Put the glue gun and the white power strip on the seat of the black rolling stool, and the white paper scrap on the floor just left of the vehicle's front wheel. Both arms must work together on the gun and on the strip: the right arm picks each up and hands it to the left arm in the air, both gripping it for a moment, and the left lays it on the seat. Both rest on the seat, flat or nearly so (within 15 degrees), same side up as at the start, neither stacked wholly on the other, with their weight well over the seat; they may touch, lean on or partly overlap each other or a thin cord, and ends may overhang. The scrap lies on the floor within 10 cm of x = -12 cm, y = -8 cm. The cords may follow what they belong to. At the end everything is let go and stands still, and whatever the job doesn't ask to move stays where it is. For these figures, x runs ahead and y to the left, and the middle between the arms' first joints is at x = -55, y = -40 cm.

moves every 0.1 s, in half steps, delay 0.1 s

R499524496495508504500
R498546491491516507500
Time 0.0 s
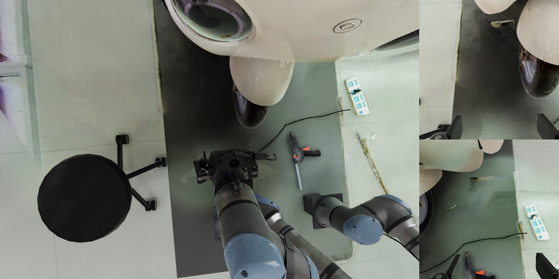C586 R671631257494586550600501509088 L516635243496589546600500509087

R496596482482532517500
R494636474473546524500
R492674468465560530500
R491698463461568534500
R490714459457574536500
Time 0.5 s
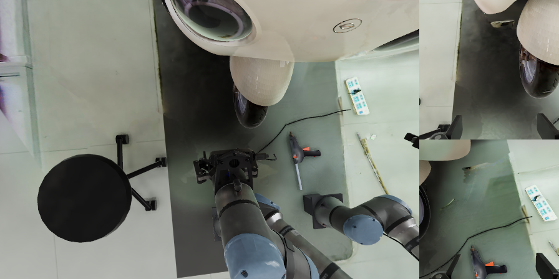C586 R671649254494591540598512487088 L516635243496589546600500509087

R489722457456576538500
R491726456456578538500
R491728456457578539500
R489728455457578539500
R489728455457578539500
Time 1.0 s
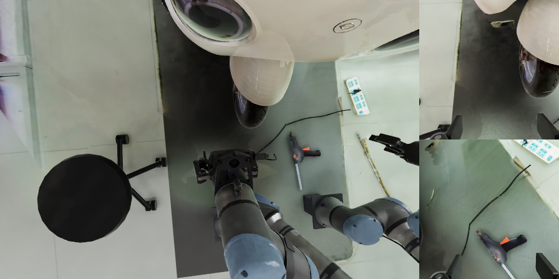C586 R669679249489596524584522450088 L516635243496589546600500509087

R489726455454578539500
R489726455454578539500
R488726453454578539500
R488726453454580539500
R488720453456578538500
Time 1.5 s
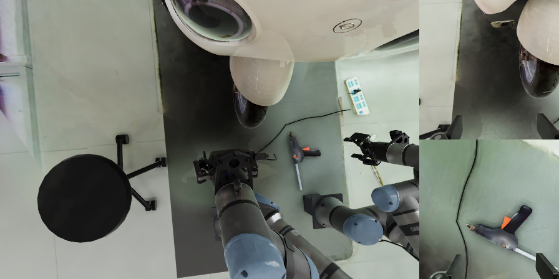C586 R667714243475597508552521417088 L516635243496589546600500509087

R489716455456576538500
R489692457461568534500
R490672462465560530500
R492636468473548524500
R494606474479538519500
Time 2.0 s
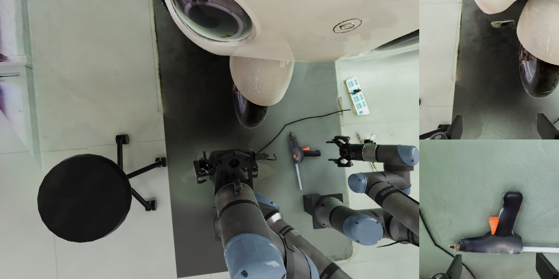C586 R666747237458591500512506401088 L516635243496589546600500509087

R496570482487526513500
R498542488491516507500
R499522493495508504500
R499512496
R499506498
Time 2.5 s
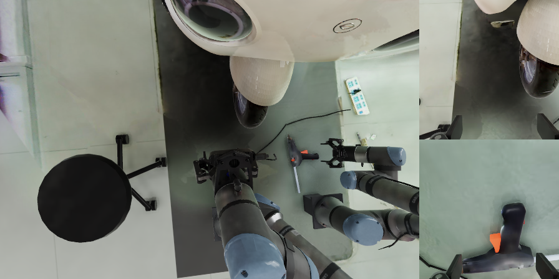C586 R665755234453589500501500400088 L516635243496589546600500509087

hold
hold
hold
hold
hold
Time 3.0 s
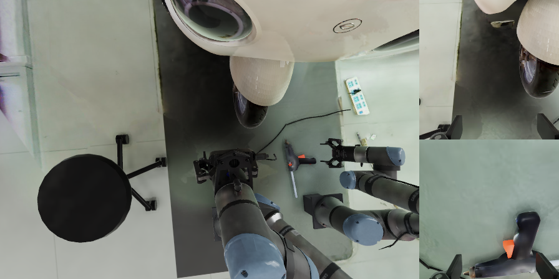C586 R665756234453588500501500400088 L516635243496589546600500509087

R493498501500488500500
R484498502500476500500
R465496505502450499500
R451494509504428499500
R436494510504408499500
R428494512506394498500
R423494513505388496500
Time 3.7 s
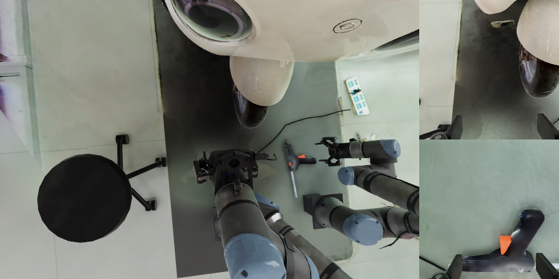C586 R659756235456589485533501406088 L516635243496589546600500509087

R420492512505382496500
R419492514505380496500
R419492514505380496500
R419492514506380498500
R420490515504380499500
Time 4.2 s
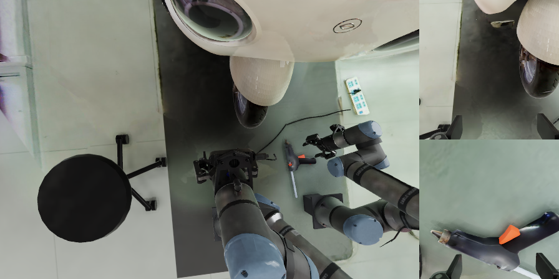C586 R647755237474590465581502442088 L516635243496589546600500509087

R420492515503382498500
R423492515503384498500
R429494513503394498500
R438494511503404498500
R451496509503426498500
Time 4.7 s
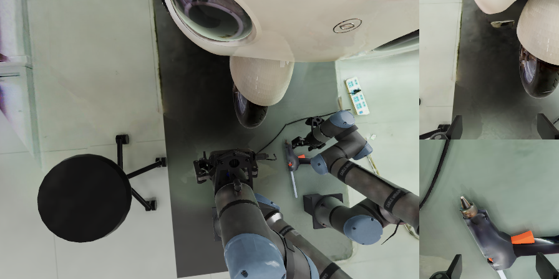C586 R635754239498591459600501497088 L516635243496589546600500509087

R462496507503442498500
R475498507502462499500
R485498504502478499500
R492500503500488500500
R496500501500494500500
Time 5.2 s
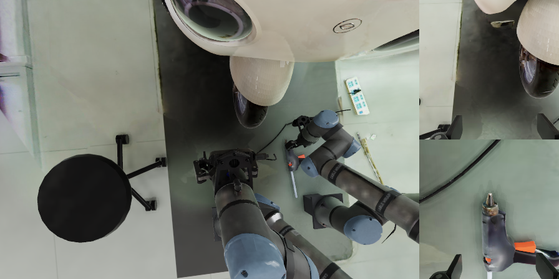C586 R631754240508591460598501520088 L516635243496589546600500509087

hold
hold
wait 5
R503516495
R506532488
R510560474500498500500
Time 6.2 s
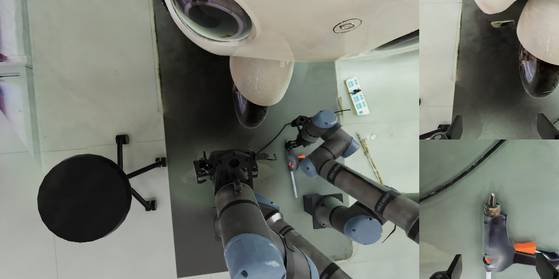C586 R630754240509591460597501523088 L516635243496589546600500509087

R514584463
R513592459
R513592459
R510578464
R508564471
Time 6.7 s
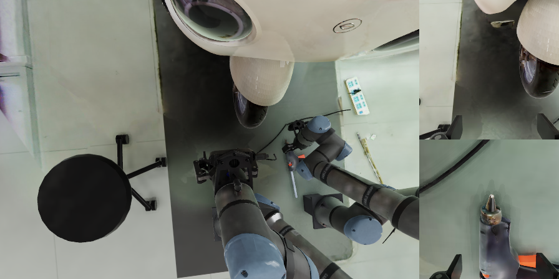C586 R632767235509591460597500524088 L516635243496589546600500509087

R507544479
R504526486
R501514492499500498460
R501506494499500498460
R500502497499500498460
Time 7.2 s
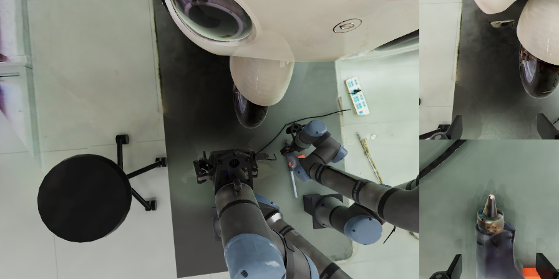C586 R633772232509591460597500524087 L516635243496589546600500509087

hold
R500500500500500500460
R499500498500500500460
R501494502501500502460
R500494503501500502460
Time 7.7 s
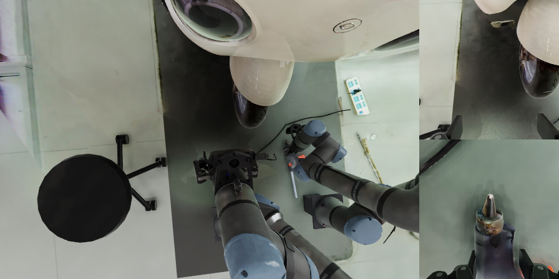C586 R633772232510591460597499524054 L516635243496589546600500509087

R500494503501500502460
R500496503
R500496503
hold
hold
hold
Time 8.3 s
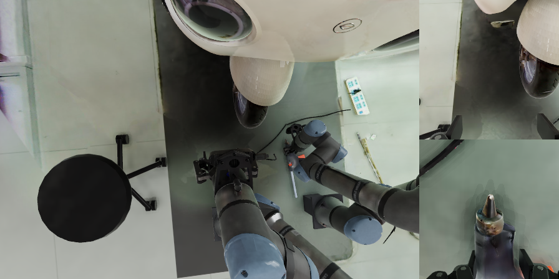C586 R633771232510591460597500524054 L516635243496589546600500509087

hold
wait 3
R499480508 L516498498498490494500
R497460518 L533496497498478488500
R494416541500502500490 L569492491494456477500
R492376560500504500490 L601486489491438466500
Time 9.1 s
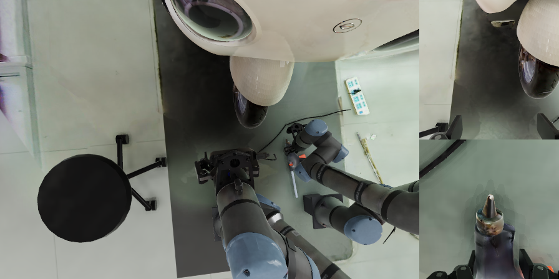C586 R633768233510591460597500524054 L518635243496589546599497515087

R495338568500518500490 L628482485489420457500
R501310568500532500490 L647480483489408450500
R514292553502558499490 L656478481486400447500
R524282540502578499490 L663480480486398444500
R533278525502596499490 L666478480486396444500
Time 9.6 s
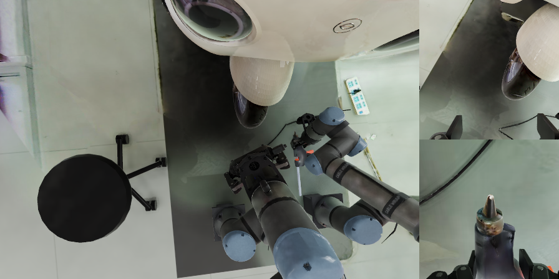C586 R633746242505591459599500511054 L536633241499592540583479551087

R538278516500608500490 L669478481485394443500
R542278510500616500490 L670478479485392443500
R543278506500620500490 L673478480485390443500
R541278506500622500490 L675478479484390441500
R538278506500622500490 L677478479485388440500
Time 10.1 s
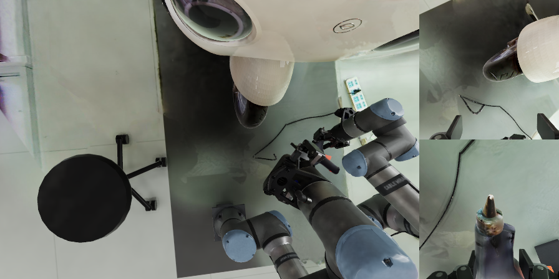C586 R638712245483591463590499457054 L560630239506594535538466586087

R531278506500622500490 L680476479484388438500
R525278506501622502490 L682476478484386438500
R515276506501622502490 L683476479484386438500
R508276507501622502490 L685474478486384437500
R499280506500620503490 L683476479484386438500
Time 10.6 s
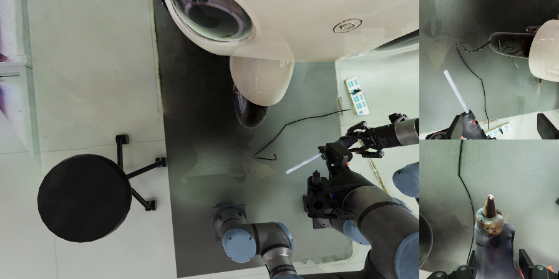C586 R643676246464592484540500409054 L587627236516593534473471592087

R492282506500618503490 L682476481484388438500
R487304506500608503490 L666478480485398443500
R484322505500596500490 L650480483487408449500
R484360505500576500490 L621482485490424459500
R485390504500558500490 L594486489492442468500
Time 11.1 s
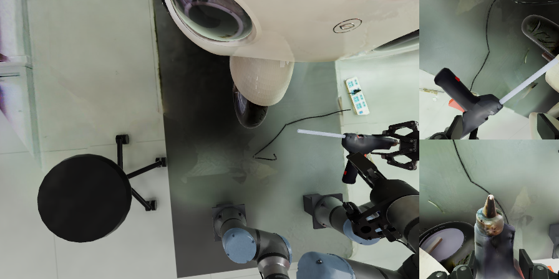C586 R642646247460592506485500401054 L610624234523590538426491566087

R490428503501538502490 L561490493495462478500
R494456502501522502490 L537494496497478487500
R496476501501512502490 L519496498499488493500
R498488501 L510496500500494497500
R498494501 L506498501
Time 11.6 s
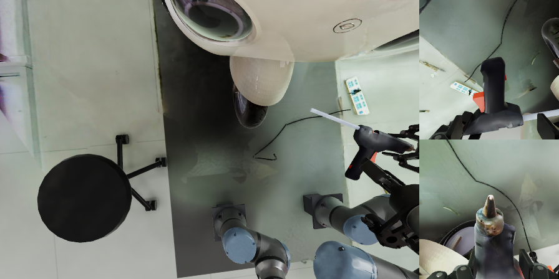C586 R641638247461591512469500405054 L618623233525588540416500554087

R498496501
R498498501
hold
hold
hold
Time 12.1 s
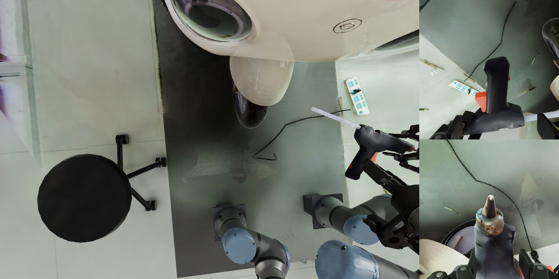C586 R640637247461591513468500405054 L618623233525588540415500553087

hold
L502522512500500500488
L506544523500500500488
L513572536499500498488
L518592545
L518590542
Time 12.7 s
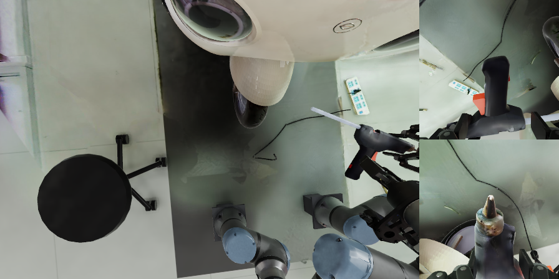C586 R640637247461591513469500405054 L619626235525588540415500553076

L519582536
L513560526
L510540515
L505524506498500501460
L502512503498500501460
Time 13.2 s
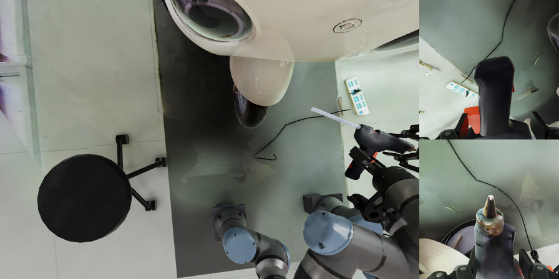C586 R640637247461591513469500405054 L621637241525588540415500553075

L500508500500500500460
L500504500
L500504500500500500460
L498500501500500500460
L498500501500500500460
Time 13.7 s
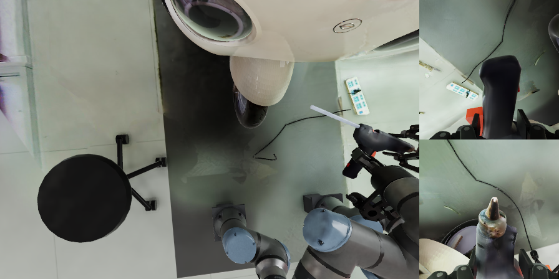C586 R640637247461591513469500405053 L622638241525588540415500553047

L498500501500500500460
R500498500500500500523
R500498500500500500523
R500498500500500500523
R500498500500500500523
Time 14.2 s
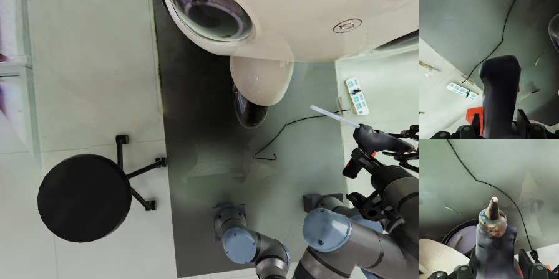C586 R640637247461591513469500405060 L622638241525588540415500553047

R509476498500500500516
R519454495
R543408489
R562368484
R591416505499510498512 L476498496
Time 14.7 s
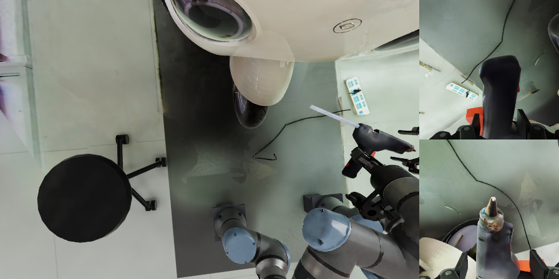C586 R643632247461591513469500405076 L621638241525588540415500553047

R615476526499518498512 L452498495500496500490
R624556547499526498512 L399496489500494500490
R627616563499530498512 L352496485500492500490
R624656572499534498500 L314494482500490500490
R622678576498534497500 L290494478500488500490
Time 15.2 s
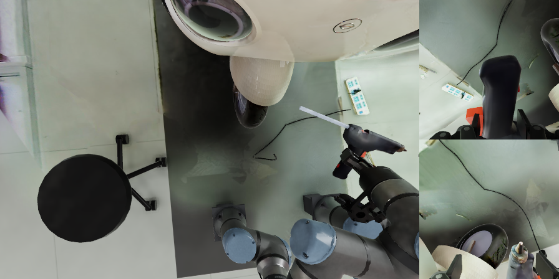C586 R660633252464592516458500409088 L608637240524588541414500551047

R622688576498536497500 L278496475500486500490
R621692578498536497500 L271496473500486500490
R622694576498536497500 L269498467500486500490
R621696575498536497500 L270498461500486500490
R621696575498534497500 L272500454500486500490
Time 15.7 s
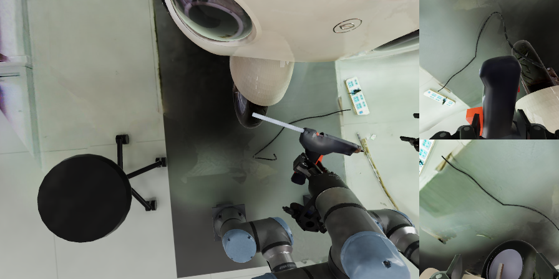C586 R678661265468592522442499418088 L573637236521589542411500545047

R619696576499534498500 L274502447502486499490
R619696576499534498500 L277502438502486499490
R619696576499536498500 L279504431502486499490
R619696576498536497500 L282508423502486499490
R621696575498536497500 L283508417502488499490
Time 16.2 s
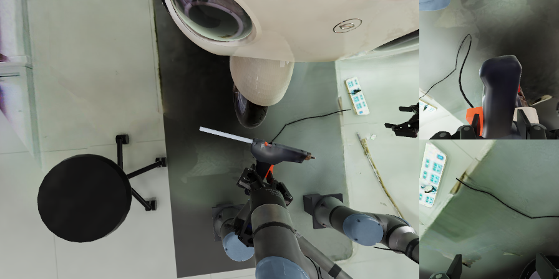C586 R694687276473593526430499429088 L541638229518589542408500539047

R621696575498536497500 L284510411503488500490
R621698575498536497500 L284512409502488499490
R619698576498536497500 L283514404502486499490
R619698576498536497500 L283514404502486499490
R618694577499534498500 L282516403502486499490
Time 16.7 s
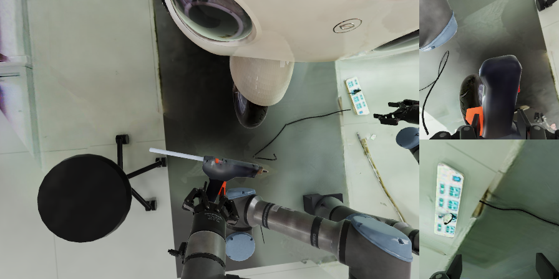C586 R712716287479593529418499443088 L508639216515589544405500533047

R615690574499534498500 L282516403500486500490
R605672567499530498500 L279516402500488500490
R593654559499528498500 L279518402500488500490
R576624547499522498500 L279518405500488500490
R560598537499518498500 L279518405500486500490
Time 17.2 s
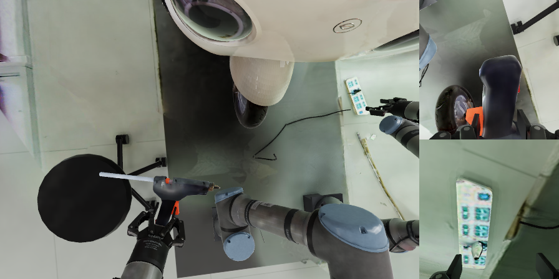C586 R729745299486594531409500459088 L472642201512588545403500525047

R541566523499512498500 L279518405500486500490
R527542514499508498500 L279518405500486500490
R515524509 L279518405500486500490
R508512504 L280520407500488500490
R504506502 L291532414500488500490
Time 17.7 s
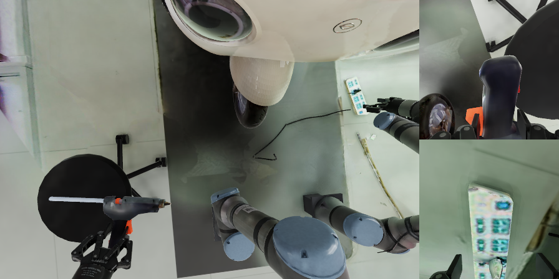C586 R734753302488594531407500464088 L439644187509588546402500518047

R503504500 L303546419500488500490
L331566435500490500490
L358584450500492500490
L396582465
L427576479
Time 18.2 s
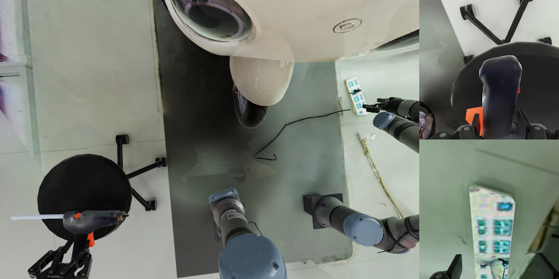C586 R735753302488594531407500464088 L414652177507588546401500514047

L454554488
L475536494
L488520497
L494510499
L498506501
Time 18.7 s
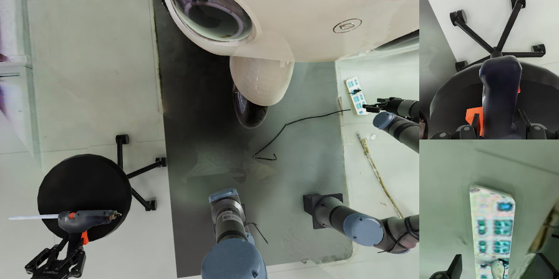C586 R735754302488594531407500464088 L407659175506588546401500513047

L498504501
hold
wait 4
R499514506 L499504508
R499530511501498502500 L498510517
R496560521 L497516522
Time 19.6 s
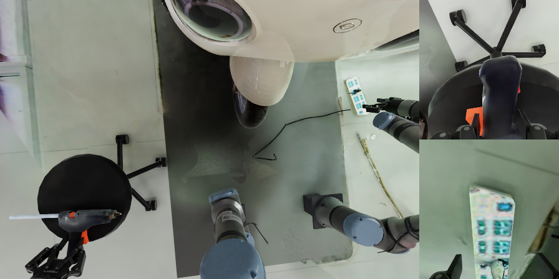C586 R735754302488594531407500464088 L407660175506588547401500512047

R492584529 L496522527500502500490
R491592533 L496524521
R488594533 L498524514
R488580527 L498524507
R490566523 L500522503
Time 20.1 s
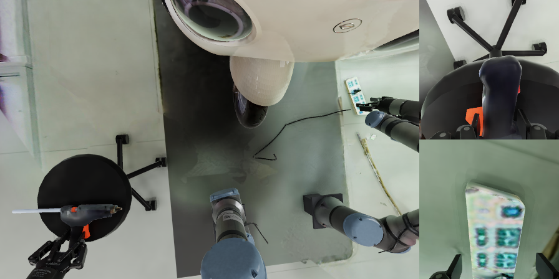C586 R734766306487594532407500463088 L406664178507588547401501513047

R492546516 L498516501
R496530511 L500510500
R498516507502500499460 L500506500500500500525
R498508504502500499460 L500502500500500500525
R500504503502500499460 L500502500500500500525
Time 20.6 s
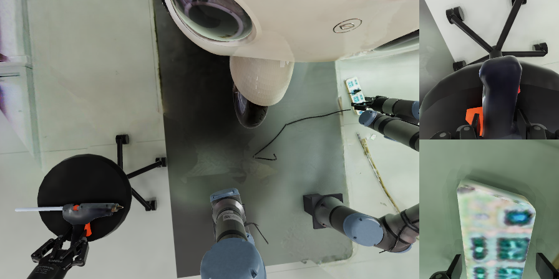C586 R733771308487594532407500463087 L406665179507588547401500513047

L500500500500500500525
R500498500500500500460 L500500500500500500520
R499498498500500500460
R499498498500500500460
R499498498500500500460
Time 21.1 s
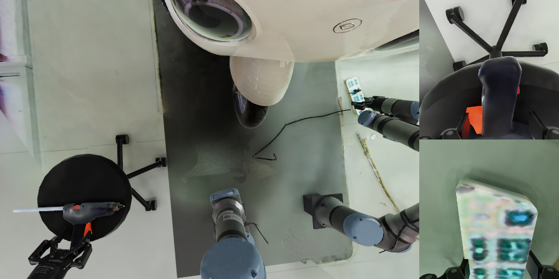C586 R733772309488594533407500463068 L406666179507588547401500513072

R499474498 L497478487
R499448498 L496454475
R496392495 L503404452500502500500
R495340497500498500490 L508360433498504501500
R471308482500490500490 L561356451498514501515
R448290467500482500490 L612364477497524502515
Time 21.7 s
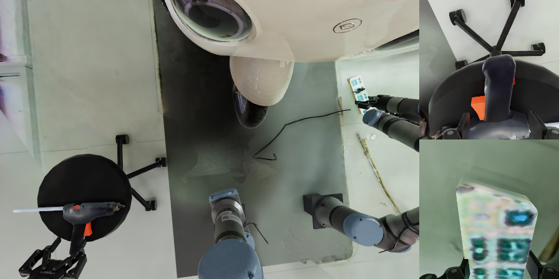C586 R732759308487594532407500463068 L406654173507588547401501514072

R412296445500470500490 L663394516498532504515
R383308427500462500490 L697422545497538505515
R360322414500456500490 L716444563497542505500
R347332404501450502490 L728460574495544504500
R341338399501448502490 L732468579495546504500
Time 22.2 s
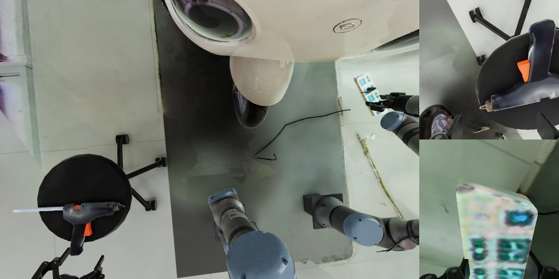C586 R717730299482594529415500447068 L433640178514589543405499532087

R337340397501446502490 L734472582495546504500
R335342396500446500490 L734474582497546502500
R335344396500446500490 L734474582498546504500
R335344396500446500490 L736474581498546504500
R337344395500446500490 L736474581497546505500
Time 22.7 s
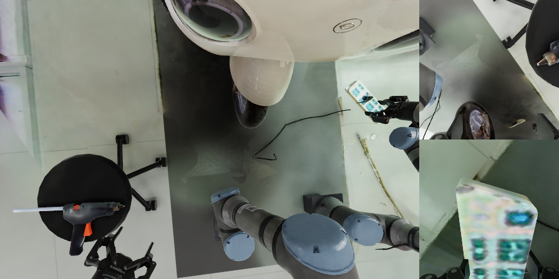C586 R695709286475594524431500428068 L464636189521590538414498551087

R336344393500446500490 L736476581495544504500
R336344393500446500490 L736476581495544504500
R336346393500446500490 L736476581495544504500
R337344395501446502490 L734476579495546504500
R338344393501446502490 L734474579495546504500
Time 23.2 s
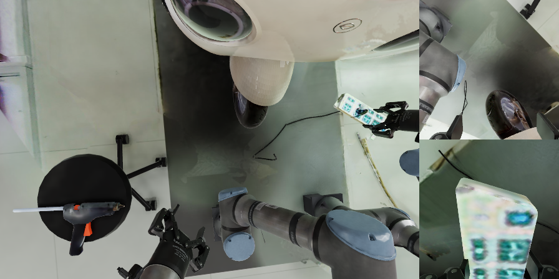C586 R667684270469594515457500410068 L503632203528591530430498572087

R338342393501446502490 L736474578495546504500
R338342393501446502490 L736474578498546504500
R338342393500446500490 L736474578498546504500
R341344394500446500490 L735472576498544504500
R344346394500448500490 L736472578498544504500
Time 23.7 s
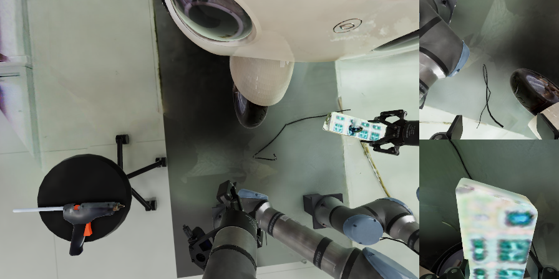C586 R642661255466594506484500401068 L537628216532592521450498586087

R360362404500452500490 L736470578498544504500
R375376413500458500490 L736470578497546502500
R401400430500466500490 L736470578497546502500
R421420443500474500490 L736472578497544502500
R450444460501482502490 L714474570498540504500
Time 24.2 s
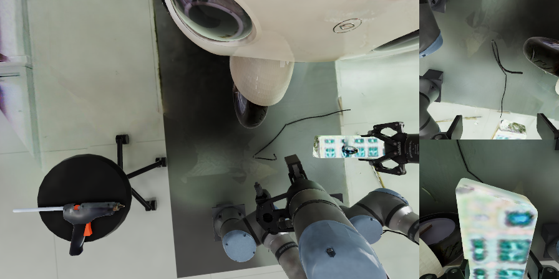C586 R624644244466594498504500400068 L568624227534593512469499595087

R472464474501488502490 L689478561498536504500
R485478484501494502490 L654482549498528504500
R495488491 L624486540500522503500
R499492493 L584490525498516501500
R501494494 L551492516500510500500
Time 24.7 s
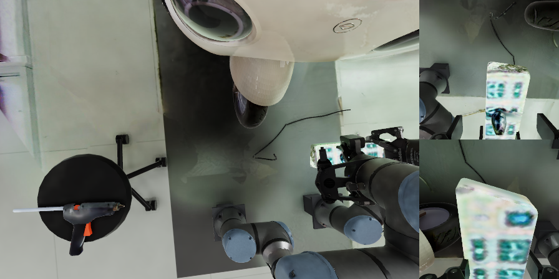C586 R618639240466594496511500401068 L596621236534594504487500599087

R502496496 L527494509
R502498496 L514496504
R502498499 L507496502
L503498500
hold
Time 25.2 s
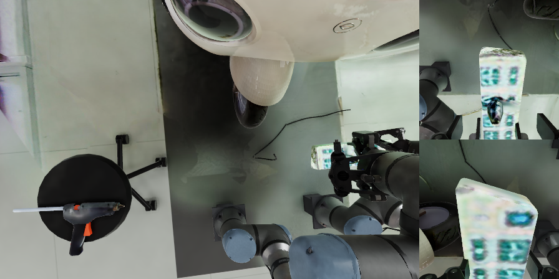C586 R619638239466594497511500401068 L600621237534594503489500599087

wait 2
L504514502
L510530503501498502500
L521558504
L528582506
L529590505
L531592504
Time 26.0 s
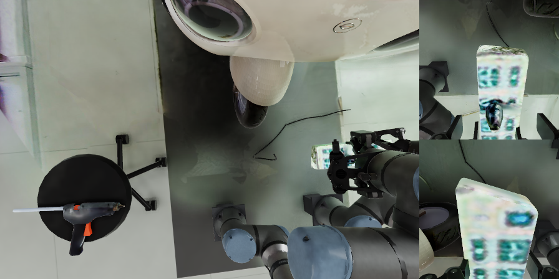C586 R619638240466594496511500401068 L603628238534594504489499599087

L525578503
L521566501
L513546500
L507530499
L504516499498498501460
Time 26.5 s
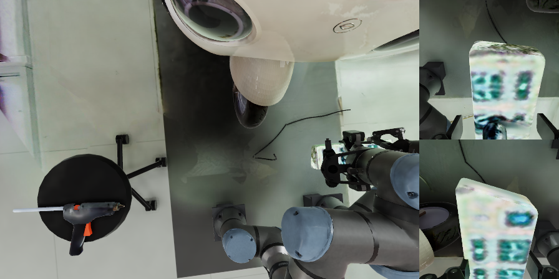C586 R619638240466594496511500401068 L606637239534594504489499599087

L502510499498498501460
L500506500498498501460
L499504498
L499502498500500500460
L499502498500500500460
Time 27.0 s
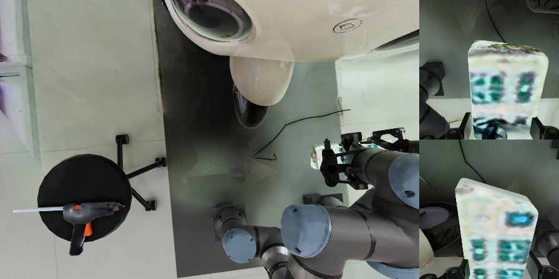C586 R619638240466594496511500401068 L606638239533594505488499599068

L499502498500500500460
L499500498500500500460
hold
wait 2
R500500500500500500520
R500500500500500500520
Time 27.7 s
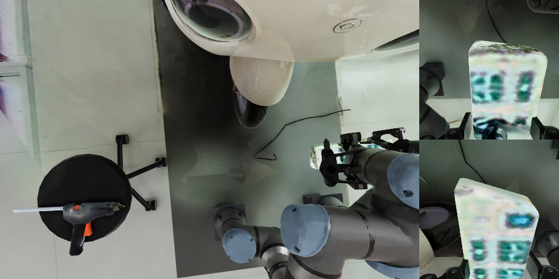C586 R619638240466594496511500401068 L606639239533594505488499599068

R500500500500500500520
R500500500500500500520
R508478501500500500514
R517456502
R552430504499496498473
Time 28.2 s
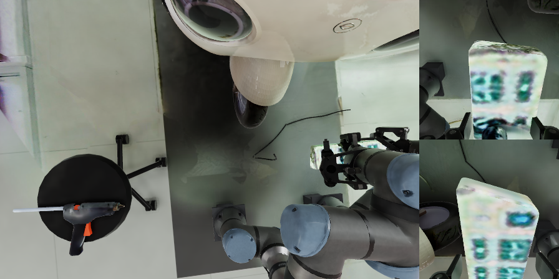C586 R619636240465594497511501401087 L606639239533594504488500599068

R583412508500494497473
R617466512501486494473 L476496499
R641528513504480492490 L453496496
R655588515505474491489 L401494492
R662630514505470491500 L358496488
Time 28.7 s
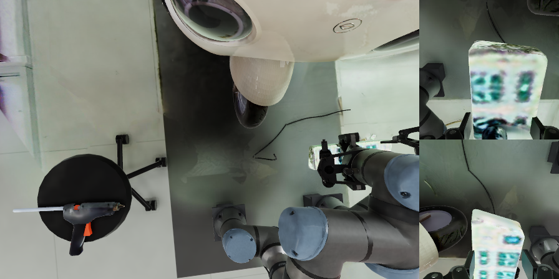C586 R632630241468594496516501401060 L604638239533594505488499599069

R666652513506468488500 L318496484
R666662513507468489500 L293496481
R666668513507468489500 L280498478
R666670513507468489500 L274500476
R668672515504468489500 L271502473
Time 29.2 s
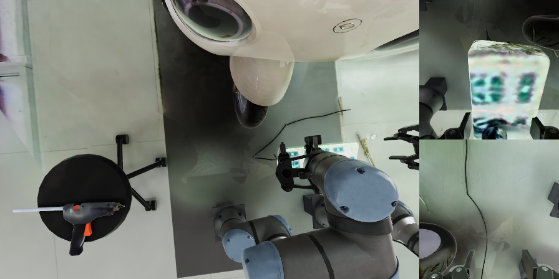C586 R659655245474596495533504406060 L573637236533594505488499599069

R669672514504468489500 L268502472
R669672514504468489500 L269504469
R668672512506468488500 L267506468
R668672512506468488500 L267510468
R668674512507468489500 L266514466
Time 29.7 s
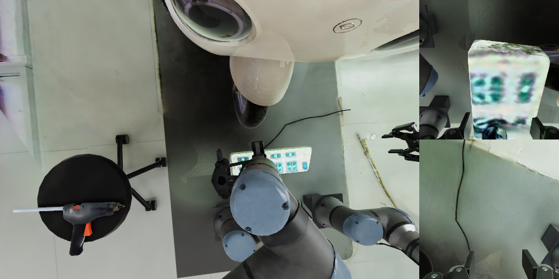C586 R681678247480598494547504412060 L542638233533594505488499599069

R668674512507468489500 L266516466
R668674512505468491500 L265518465
R667672510504468489500 L265518465
R667672510504470489500 L265518465
R667672510506470488500 L265518465499502498490
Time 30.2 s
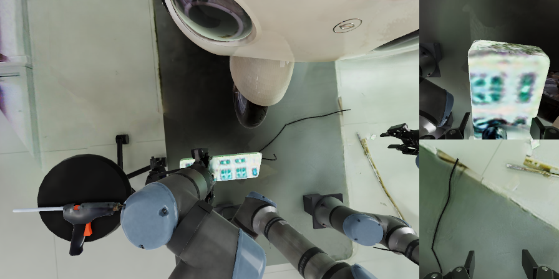C586 R706703250487599495562504421060 L507640229533594505488499599069

R667672510507468489500 L265518465
R667674510507468489500 L265518465
R667674510507468489500 L265520465
R664672510506468488500 L263520466
R662670511504470489500 L263520466
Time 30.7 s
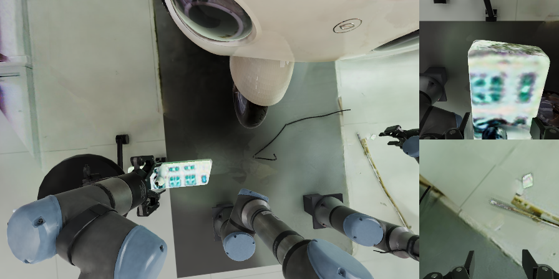C586 R731729253493600497574503433060 L472642224534594504489500599069

R644650511505472491500 L263520466
R627634509504476492500 L263522466
R602608506503480495500 L266522466
R583588505503484495500 L269524467
R555560502502490496500 L281538470
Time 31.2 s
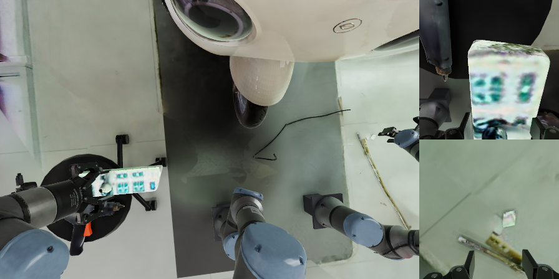C586 R754751255499600499583501445060 L433645219534594504489499599069

R536538500500494497500 L294550470
R520520499 L326572475
R509510498 L353586479
R504506499 L394586485
R502504499 L423578490
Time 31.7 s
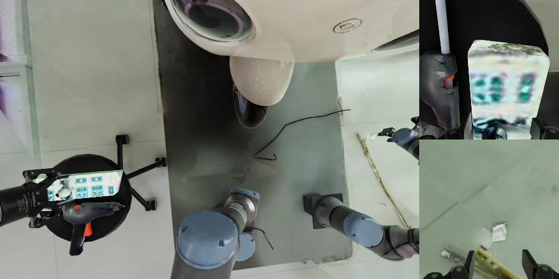C586 R758756255500600500585500447060 L407652215534594504489500599069

L454558493
L473538496
L486524498
L494516499
L497510500
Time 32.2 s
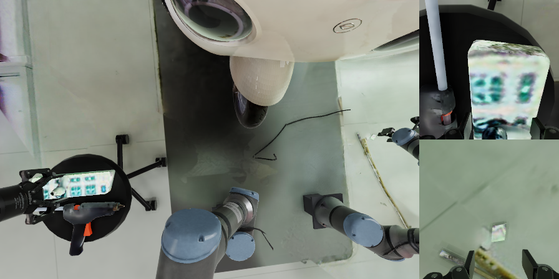C586 R758756255500600499585500447060 L400660214534594504489499599069

L499506498
hold
hold
hold
hold
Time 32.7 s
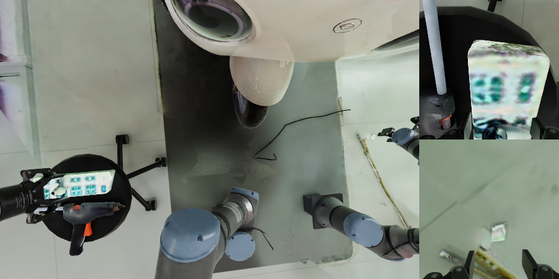C586 R758756255500600499585500447060 L400661214534594504489500599069

hold
R503510500500502500477 L499506506
R504520502500504500477 L497516512
R508540504501510502477 L497522512
R512558506501516502490 L497528512
R512566506501516502494 L497528510
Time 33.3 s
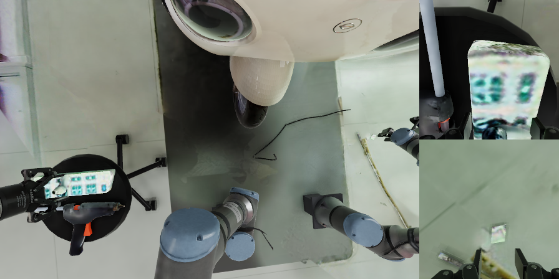C586 R759759255500600500583500445037 L399662215534594504489500599069

R512570506501514502500 L498526507
R510564503500510500500 L499520506
R507558502500508500500 L499514506
R504548502 L500508503500500500516
R503538500 L500504503500500500516
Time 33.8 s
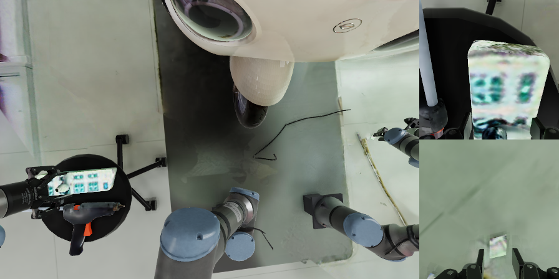C586 R760768256499600500580500440037 L399666215534594504489500599069

R503526500 L500500503500500500516
R503516500 L500500503501500502516
R501510502 L500500503501500502514
R501506502
hold
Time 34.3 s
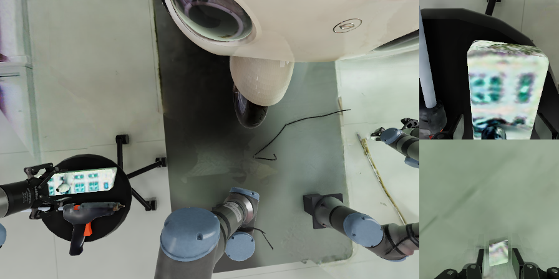C586 R760771256499600500579500439037 L399666216534594504489500599084

hold
hold
hold
hold
hold
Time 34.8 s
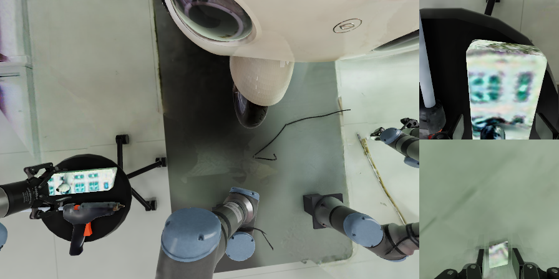C586 R760772256500600500579500439037 L399666216533594504489499599085

hold
R500500500
R500502500
R500504500
R500506500
R500506500
R500506500
R500506500
R500506500
R500506500
R500506500
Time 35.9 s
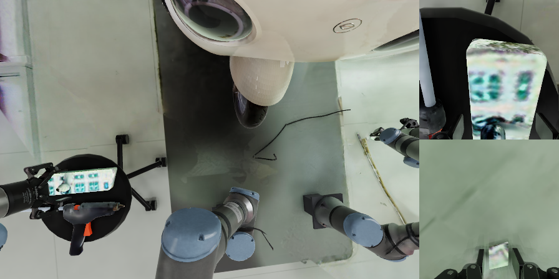C586 R760773256500600500579500439037 L399666216533594504489499599085

R500506500
R500506500
R500500500
hold
R499498498
R499496498
R499496498
R499496498500500500463
R499496498500500500463
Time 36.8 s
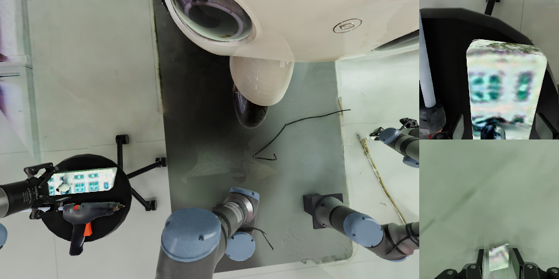C586 R760773256500600500579500439037 L399666216533594504489499599085

R499496498500500500463
R499496498
R498492497500500500477
R499492498500500500478
R499494498500500500479
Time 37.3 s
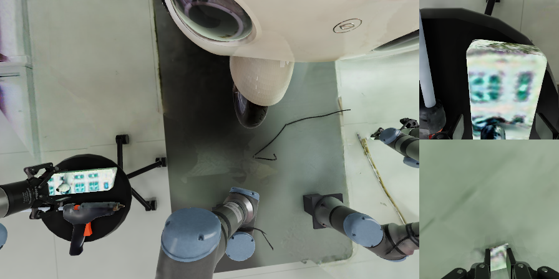C586 R760773256500600500579500439022 L399666216533594504489499599085

R500494500500500500479
hold
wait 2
R498472501 L494482499
R497448500 L489464499
R459404500500498500490 L475426497
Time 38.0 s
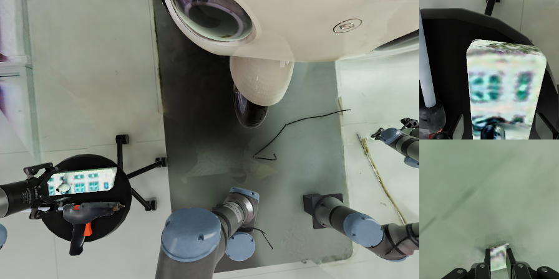C586 R760771256500600500579500439022 L399665216533594504489499599085

R420370500498496501490 L462394494
R366352499498492501490 L457380494
R325344499498490501490 L457378494
R294344498497490500490 L465398495
R277346496497488500490 L472418494
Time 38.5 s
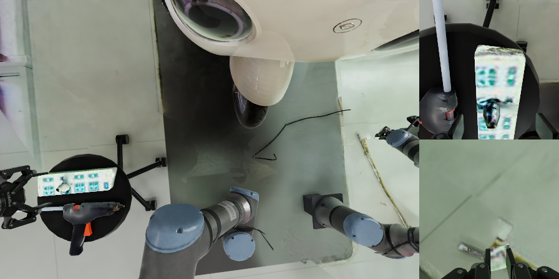C586 R744750256500600499581500441022 L393649215533594504489499599085

R269348495496488501490 L483446495
R265350493496488501490 L492468496
R265350493496488501490 L496484498
R265350493496488501490 L499494498
R262348493497488500490
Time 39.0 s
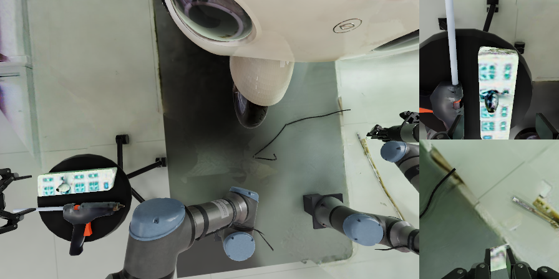C586 R708726257499600497584499447022 L391642215533594504489499599085

R263348492497488500490
R262348493497488500490
R263346494498488501490
R263346494497488502490
R263344494497488502490
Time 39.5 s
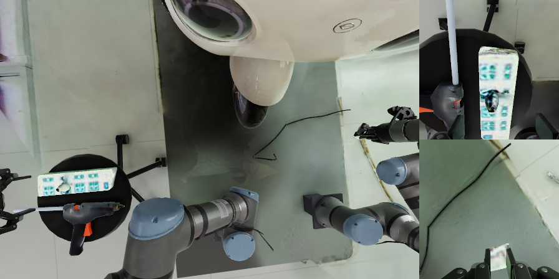C586 R676706256500600496587498451021 L391642215533594504489499599085

R263344494496488501490
R263344494496488501490
R262344493497488500490
R262344493497488500490
R260348494497488500490
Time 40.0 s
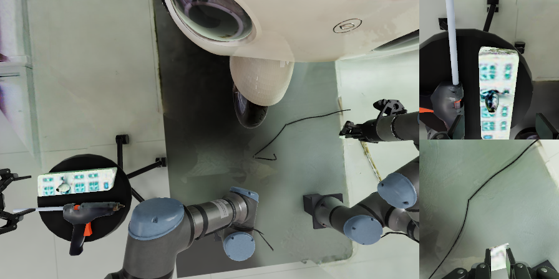C586 R641682256499600494590498457021 L391642215534594504489499599085

R259352495496488501490
R251364496496488501490
R246374495496486501490
R237396497496486501490
R231414497497486500490
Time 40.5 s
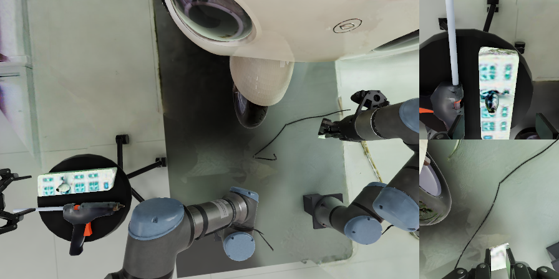C586 R604660256499600493593498463021 L391642215534594504489499599085

R224438497497488500490
R219458497497488500490
R221500497496488501490
R225538499496486501490
R261604501496486501490
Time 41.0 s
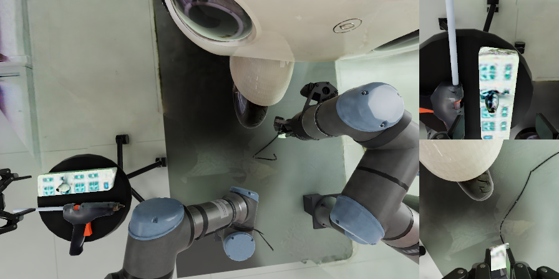C586 R563651256500600491595498469021 L391642215534594504489499599085

R294658505496486501490
R337706507496486501490
R369740509497486500490
R393760511497486500490
R409770511497488500490
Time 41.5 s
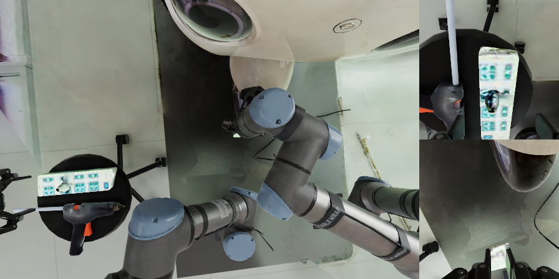C586 R532678258500599489597498477021 L391642215533594504489499599085

R416774510497488500490
R419776511496488501490
R425780509496488501490
R431782509496488501490
R500500500500500500490
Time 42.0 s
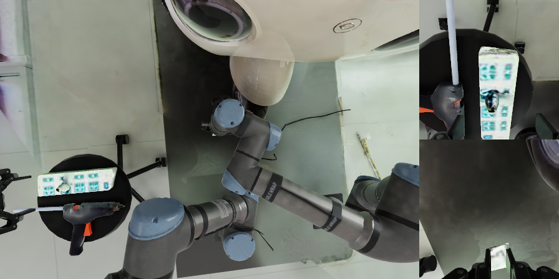C586 R520710259499599488599499483021 L391642215533594504489499599085

R500500500
R498500501
R496502501
R496502501
hold
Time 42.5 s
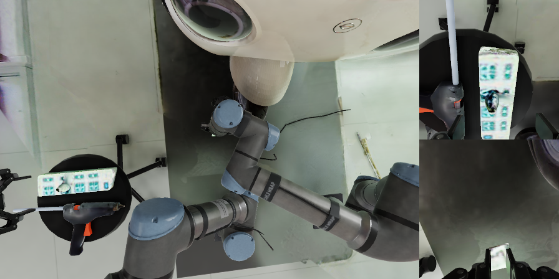C586 R520710260499599489598499483021 L391642215533594504489499599085

hold
R474506493499496498490
R450510486
R445566485497490500490
R446618487497486500490
R461672493497482500490
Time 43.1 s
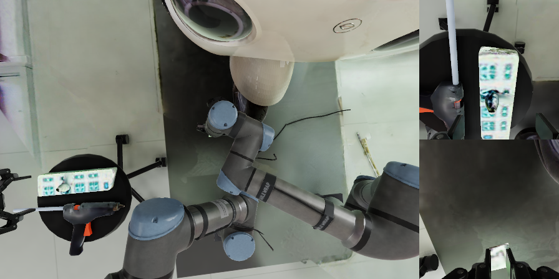C586 R516712259499599488599499484021 L391642215533594504489499599085

R475706497497480500490
R487728500497478500490
R496738501496478498490
R498722501496480498490
R501704502497482500490
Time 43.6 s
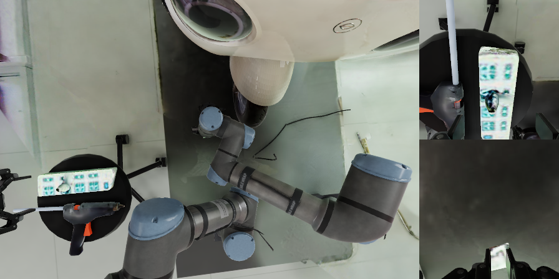C586 R511744258500599487600499496021 L391642215533594504489499599085

R504662502497486500490
R505628503497490500490
R504586502497494500490
R504554502
R503532500
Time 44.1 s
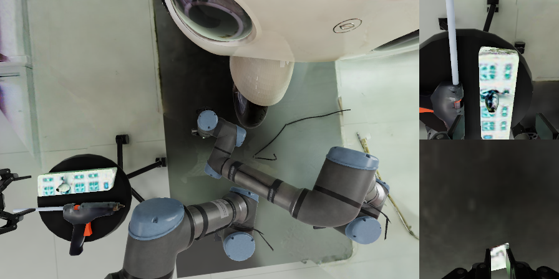C586 R511764259501599486600499502021 L391642215533594504489499599085

R501516502
R503510500
R501506502
hold
hold
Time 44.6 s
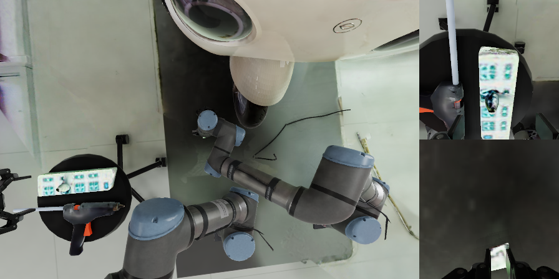C586 R511766259501599485600499502021 L391642215533594504489499599085

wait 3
R500508500
R502518499
R500526500
R500532500
R502526499
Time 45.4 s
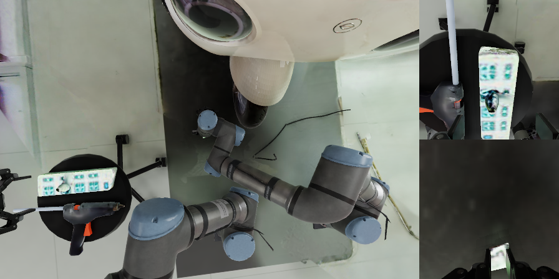C586 R511768259501599485600499502021 L391642215533594504489499599085

R500518500
R500510500500500500540
R500506500500500500540
R500488503500500500540
R500470503500500500540
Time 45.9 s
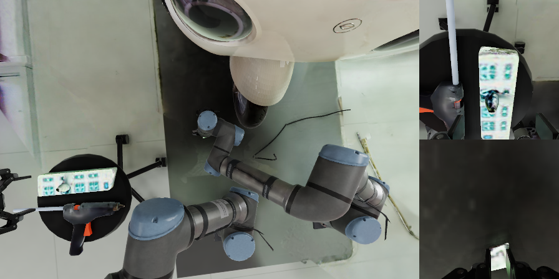C586 R512770259501599485600499502033 L391642215533594504489499599085

R499438508500500500527
R497408512500500500511
R497394515
R497392515
R498408514
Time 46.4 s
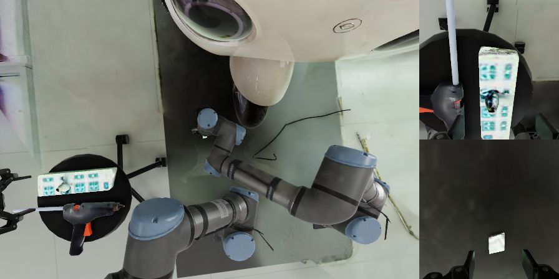C586 R512762260502599485600498502060 L391642215533594504489499599085

R499424511
R499446508
R499464506
R500478503
R498486501
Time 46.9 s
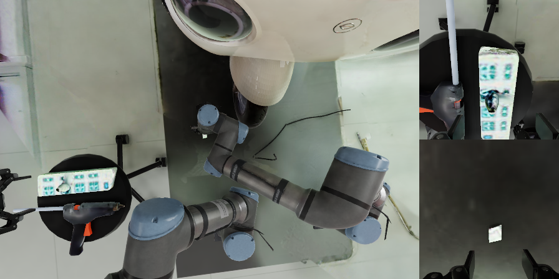C586 R511752261502599485600498502060 L391642215533594504489499599085

R498490501
R498492501
R498496501
hold
hold
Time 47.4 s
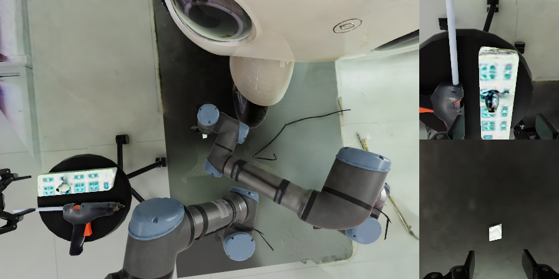C586 R511751262502599485600499502060 L391642215533594504489499599085

hold
hold
hold
hold
hold
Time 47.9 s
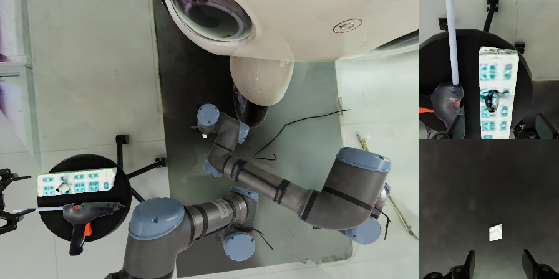C586 R511751262502599485600499502060 L391642215533594504489499599085

hold
hold
hold
hold
hold
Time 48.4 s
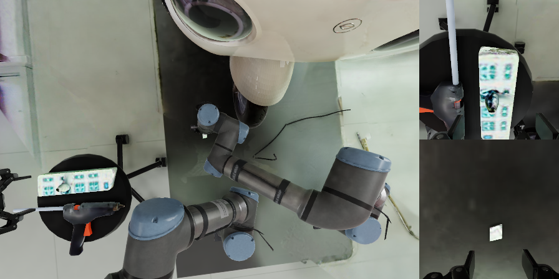C586 R511751262501599485600499502060 L391642215533594504489499599085

hold
hold
hold
hold
hold
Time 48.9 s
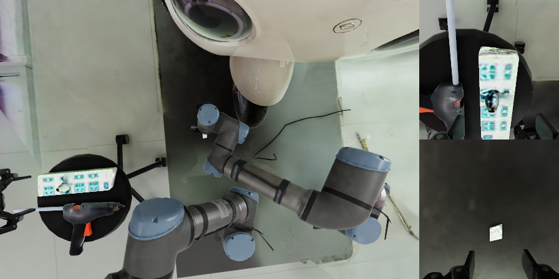C586 R511751262501599485600499502060 L391642215533594504489499599085

done
